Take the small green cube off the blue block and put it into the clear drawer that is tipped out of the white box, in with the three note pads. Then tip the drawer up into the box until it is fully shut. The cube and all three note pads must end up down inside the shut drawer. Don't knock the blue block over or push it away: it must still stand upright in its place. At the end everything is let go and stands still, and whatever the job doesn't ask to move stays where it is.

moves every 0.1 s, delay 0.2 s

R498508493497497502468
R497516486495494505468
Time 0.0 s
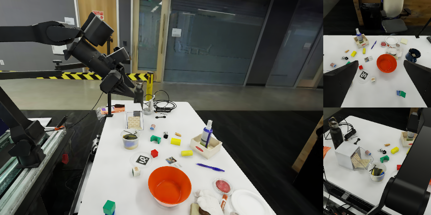C525 R483547374577562514518500402086

R494529475491487509483
R492538467488482512500
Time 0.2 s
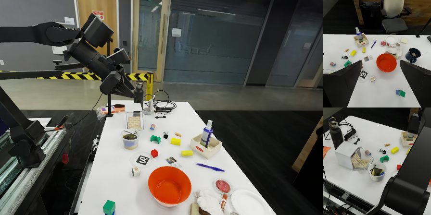C525 R482550371575565515522498402050

R490546460487478513500
R490548459488475513500
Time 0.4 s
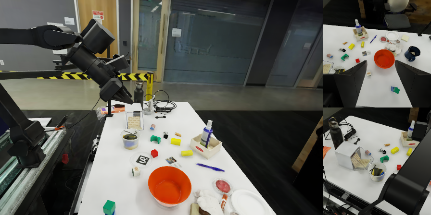C525 R481557365568571518533492406056

R489549458489474513500
R489548458490473512500
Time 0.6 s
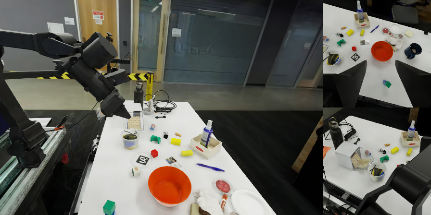C525 R479567356557579522549489414054

R490548458492473511500
R490548457494473510500
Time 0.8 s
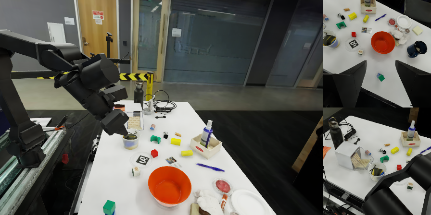C525 R477577348546585526565488425054

R490548458496471510500
R489548458497471510500
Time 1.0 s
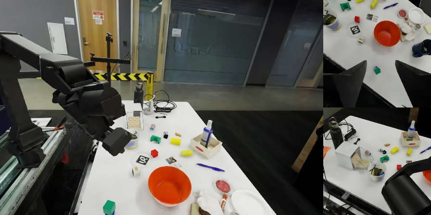C525 R475587339534589530579490440054

R491550465499473508500
R493553472500476507500
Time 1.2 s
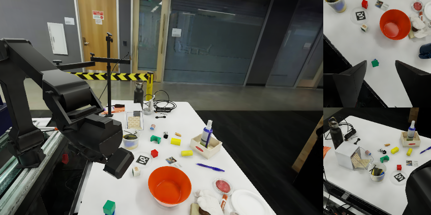C525 R474597331521592534590495457054

R497548488500485504500
R500541499500492502500
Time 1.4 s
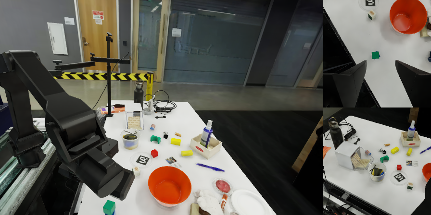C525 R472608326510592537596500473054

R502527505
R501517505
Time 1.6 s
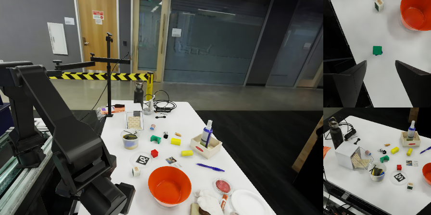C525 R472617325507593537598501479054

R500507503
R499502501
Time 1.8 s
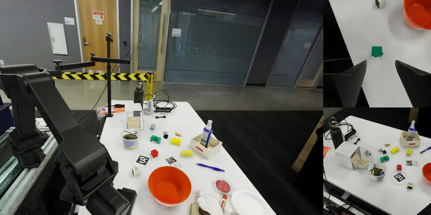C525 R472620327506592538598502480054

hold
hold
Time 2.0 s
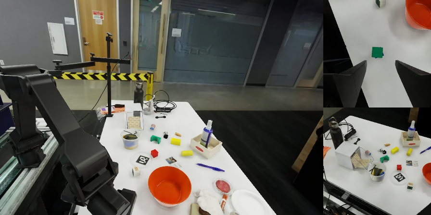C525 R472621327506592538598501480054

hold
R499507503500502499500
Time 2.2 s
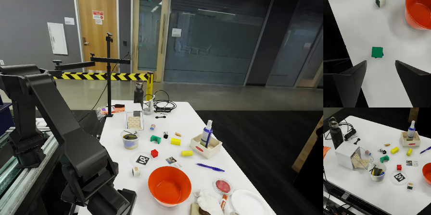C525 R472621327506592538598501480054

R498515508500504499500
R497524513500506500500
R498527514500506500500
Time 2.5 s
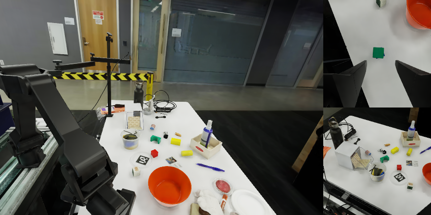C525 R471624328508592538597501477054

R499525512500504500500
R501522509
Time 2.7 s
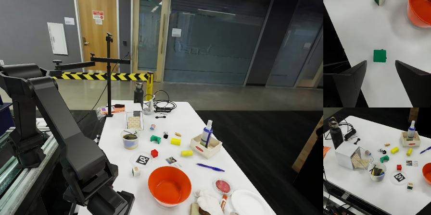C525 R471629331509592537596501473054

R502515506
R501511504
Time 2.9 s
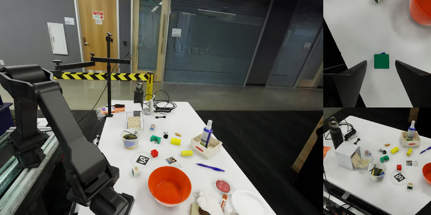C525 R471633333510593537596501472054

R501505502
R501502501
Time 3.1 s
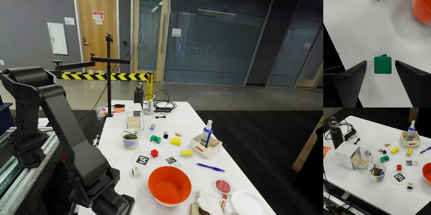C525 R471636334510592537596501472054

hold
hold
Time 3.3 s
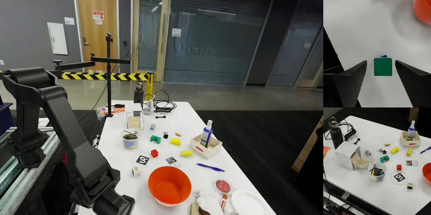C525 R471636334510592537596501472054

hold
R500500500500500500467
R500500500500500500467
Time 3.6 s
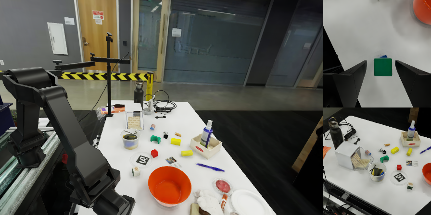C525 R471636334510592537596501472054

R500500500500500500480
hold
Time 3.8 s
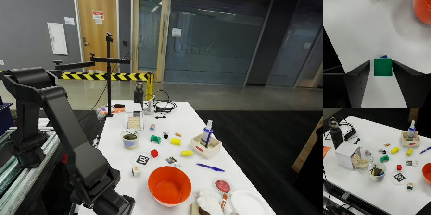C525 R471636334510592537596501472026

hold
R500500500500500500495
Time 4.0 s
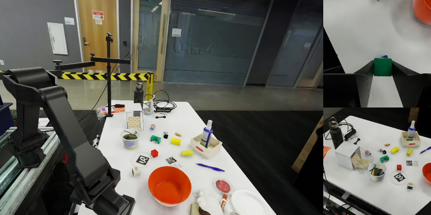C525 R471636334510592537596501472026

R500490500500500500505
R500479501
R500469510500499500500
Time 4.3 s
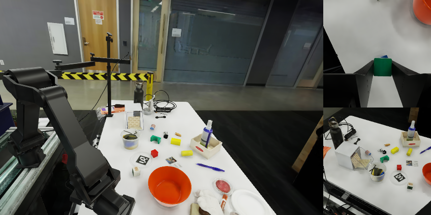C525 R472635334510592537596501472026

R501464520500498500500
R502475540500495500500
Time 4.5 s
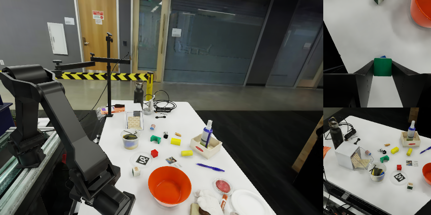C525 R471629335509592537596501473026

R504487554500493500500
R504495562500492500500
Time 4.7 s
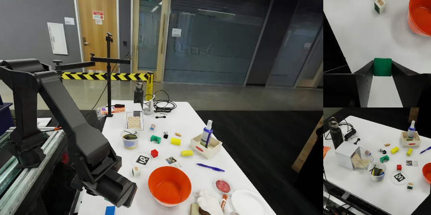C525 R472623342508593537597501475026

R504496563501492500500
R504497564501492500500
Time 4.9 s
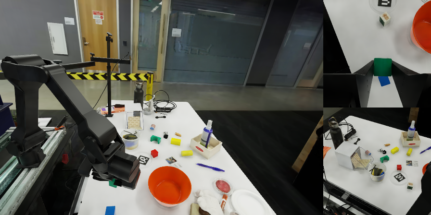C525 R472622355506593537598501481026

R503497565501492500500
R503497563501492500500
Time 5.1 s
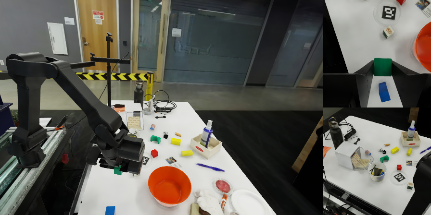C525 R473621368504592538599502487026

R503497563501492500500
R505497564501492500500
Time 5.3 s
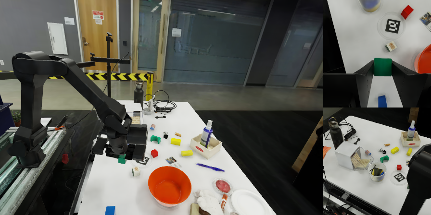C525 R473621381501592539600502493026

R505497564501492500500
R505496563501492499500
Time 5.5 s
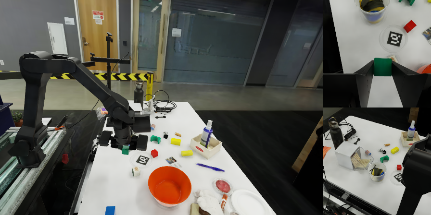C525 R474620394499592540600502498026

R504497563501492500500
R505497564502493500500
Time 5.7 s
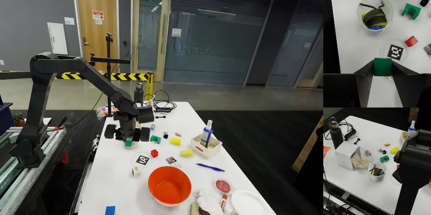C525 R475620407497592540600502504026

R505497564502492499500
R504497563502492499500
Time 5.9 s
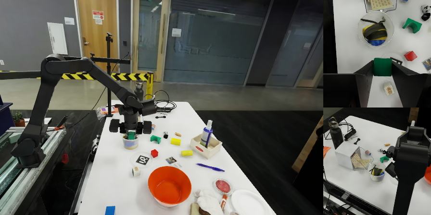C525 R475619419494591541600502509026

R504497562501493500500
R504497552501494500500
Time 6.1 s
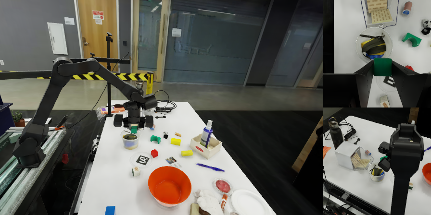C525 R476619432493591541599501515026

R503498544501495500500
R502499529501496500500
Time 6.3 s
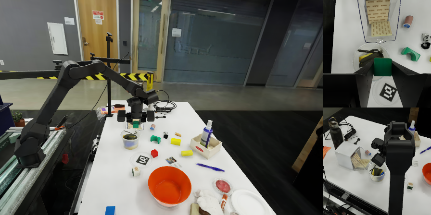C525 R476619444490590542598502519026

R501499519
R501500508
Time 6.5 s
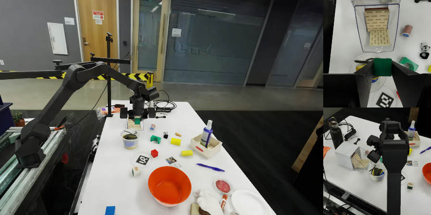C525 R476619451489590542597501523026

R501500502
hold
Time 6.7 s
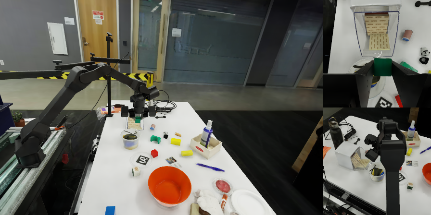C525 R477619453489590542597501523026

hold
hold
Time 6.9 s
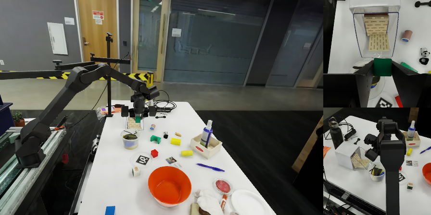C525 R477619452489590542597501523026

hold
R496505507500499499500
R493511514
R489521522501498500500
R487528526500498500500
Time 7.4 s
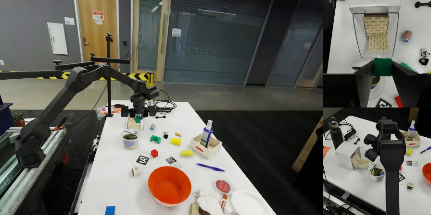C525 R475621455489590542597500524026

R490531525
R492531522
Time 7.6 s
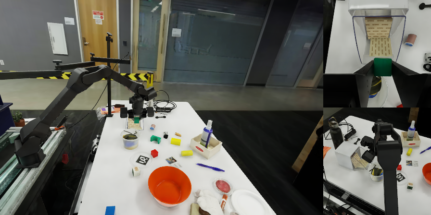C525 R473626460488590542597501525026

R497525514
R498520510
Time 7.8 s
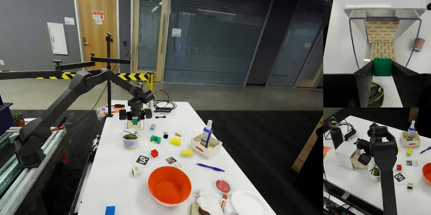C525 R471632465488590542597500526026

R500513506
R500510505
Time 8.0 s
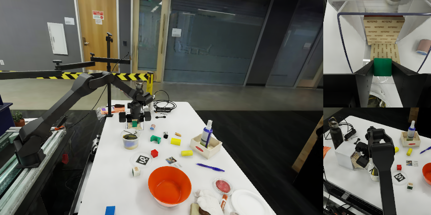C525 R470637467488590541597501526026

R500506503
R500502501
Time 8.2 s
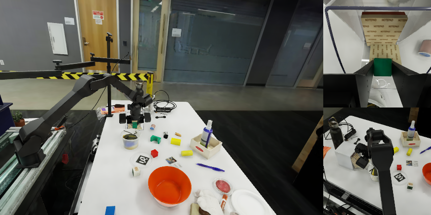C525 R470639467488590541597501526026

hold
hold
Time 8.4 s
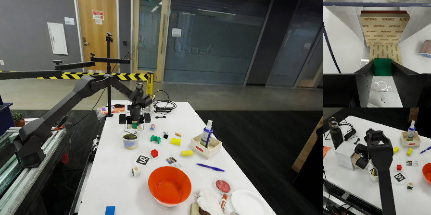C525 R470639468488590542597500526026

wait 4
R500500500500499500514
R501500500501499500513
R501500500501500500508
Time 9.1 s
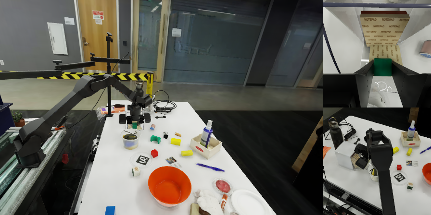C525 R470639468488590542597500526030

hold
hold
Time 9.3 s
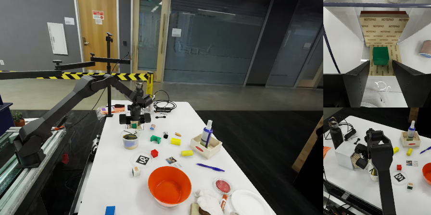C525 R470639468488590542597500526037

hold
hold
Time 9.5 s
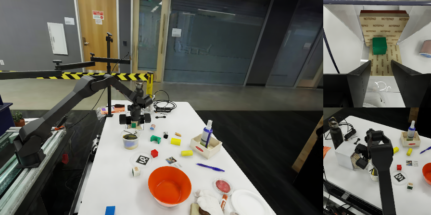C525 R470640468488590542597500526037

R501488495
R502479489500500501500
R502468484
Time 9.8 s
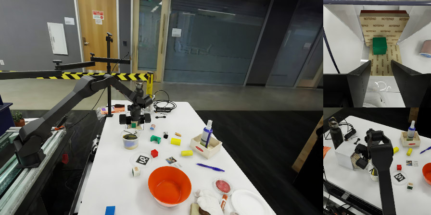C525 R470639467488590542597500526037

R502463480
R499471484
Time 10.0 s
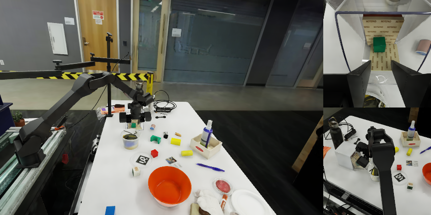C525 R471632464488590542597501526037

R500481489
R498493495
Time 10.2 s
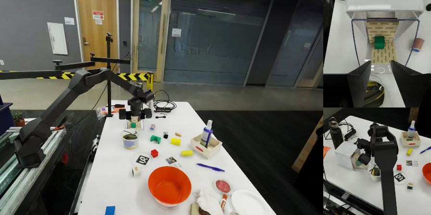C525 R471625461488590542597501526037

R499498498
hold
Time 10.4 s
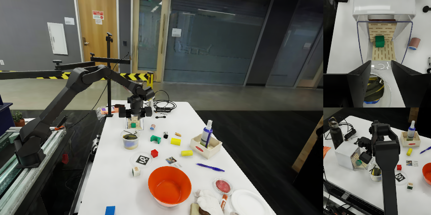C525 R471623460488590542597501526037

hold
hold
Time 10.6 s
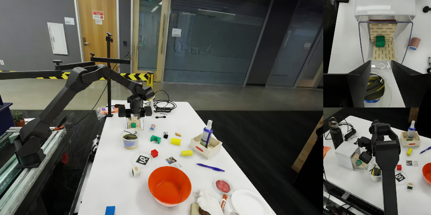C525 R471623460488590542597501526037

R498500499500500494540
R495499498501500487540
R490500497502501475535
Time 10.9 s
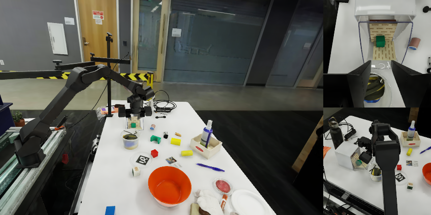C525 R470623459489590543597499526051

R488500494502502467513
R487498494502502463500
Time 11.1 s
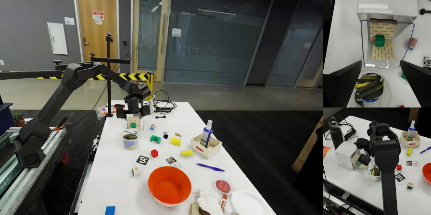C525 R469623459503590544595484526082

R487497493501502463500
R489502494500502468500
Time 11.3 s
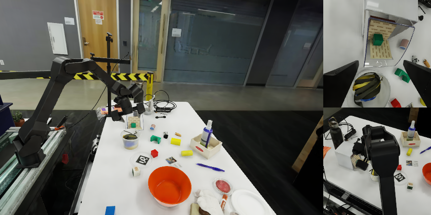C525 R466622458526585545588460525085

R491505496500501473500
R498517500501501483500
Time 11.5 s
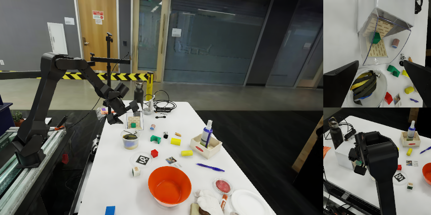C525 R463622457547576546576439524085

R504529502500501490500
R510534506500501496500
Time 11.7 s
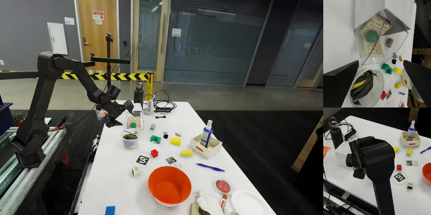C525 R462624457557568546566429523085

R512535508
R515526510
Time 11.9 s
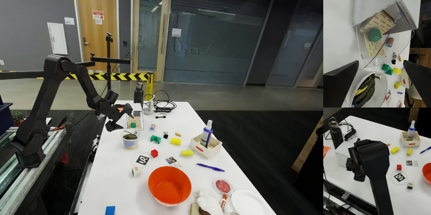C525 R464631458559566546565427523085

R515517511
R509501510500498500500
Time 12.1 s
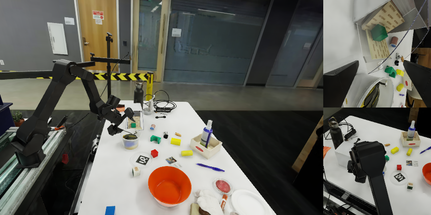C525 R467637459559566545565427522085

R504489508500496500500
R500482509500494500500
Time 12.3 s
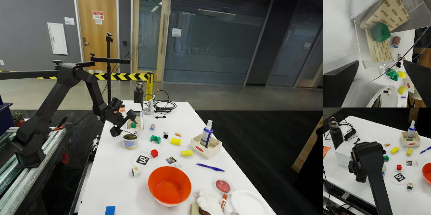C525 R469639461559566546564427523085

R499480509500493500500
R498480512501492500500
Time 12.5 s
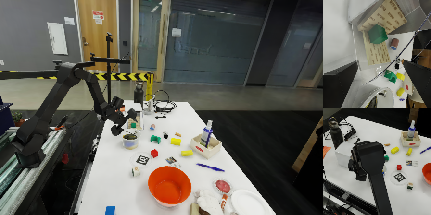C525 R469636463557567548564427526085

R499481512500492500500
R499484512500493500500
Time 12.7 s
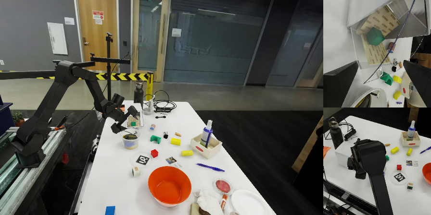C525 R468631465554567551562427529085

R498487511500494500500
R500493505
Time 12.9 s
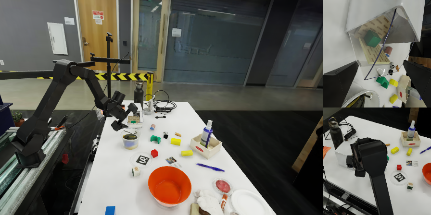C525 R468628468551567554561427532085

R501497501
hold
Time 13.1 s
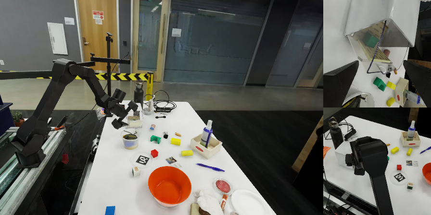C525 R467627469550567555560427534085

hold
hold
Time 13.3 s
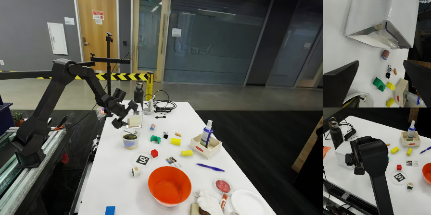C525 R468627469550567555560427534085

hold
hold
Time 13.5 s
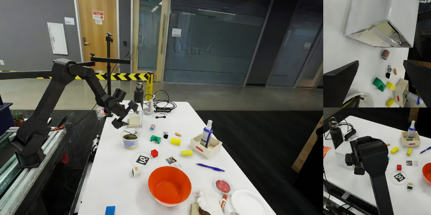C525 R468627469550567555560427534085

hold
R495489496
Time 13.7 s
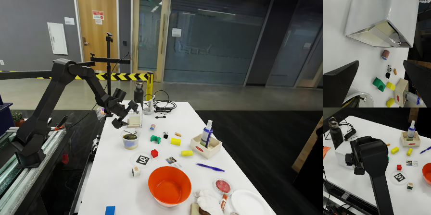C525 R468627469550567555560427534085

R490480491
R485472484
R482466482
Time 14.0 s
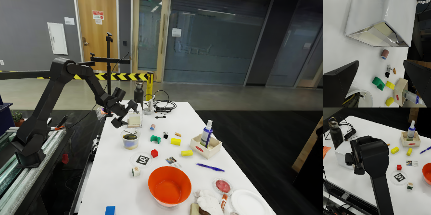C525 R466622467549567556560427534085

R487473485
R491483491
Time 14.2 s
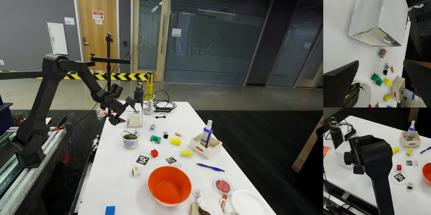C525 R463615464550567556560427534085

R495494496
R499498498
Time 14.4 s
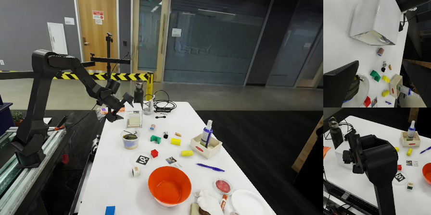C525 R461612462549567556559427534085

hold
hold
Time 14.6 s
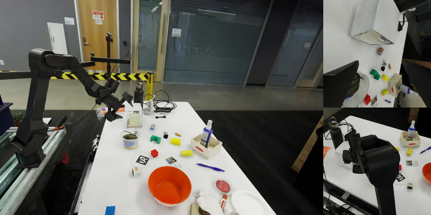C525 R461611462550567556560427534085

hold
hold
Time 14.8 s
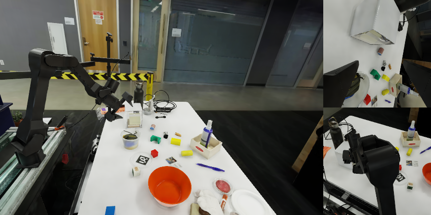C525 R461611461550567556560427534085

hold
hold
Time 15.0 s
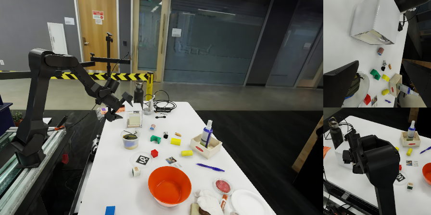C525 R461611461550567556560427534085

hold
hold
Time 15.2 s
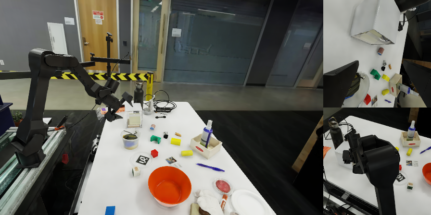C525 R461611461550567556560427534085

hold
hold
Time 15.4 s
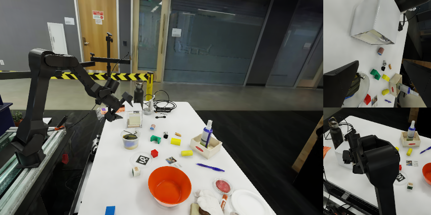C525 R461611461550567556560427534085

hold
hold
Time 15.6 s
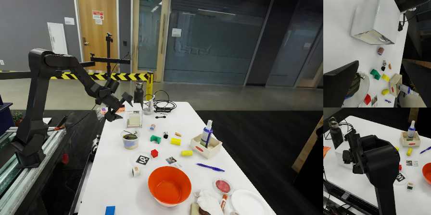C525 R461611461550567556560427534085

hold
hold
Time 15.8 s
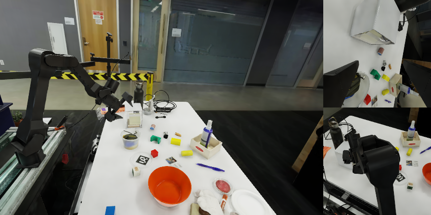C525 R461611461550567556560427534085

done
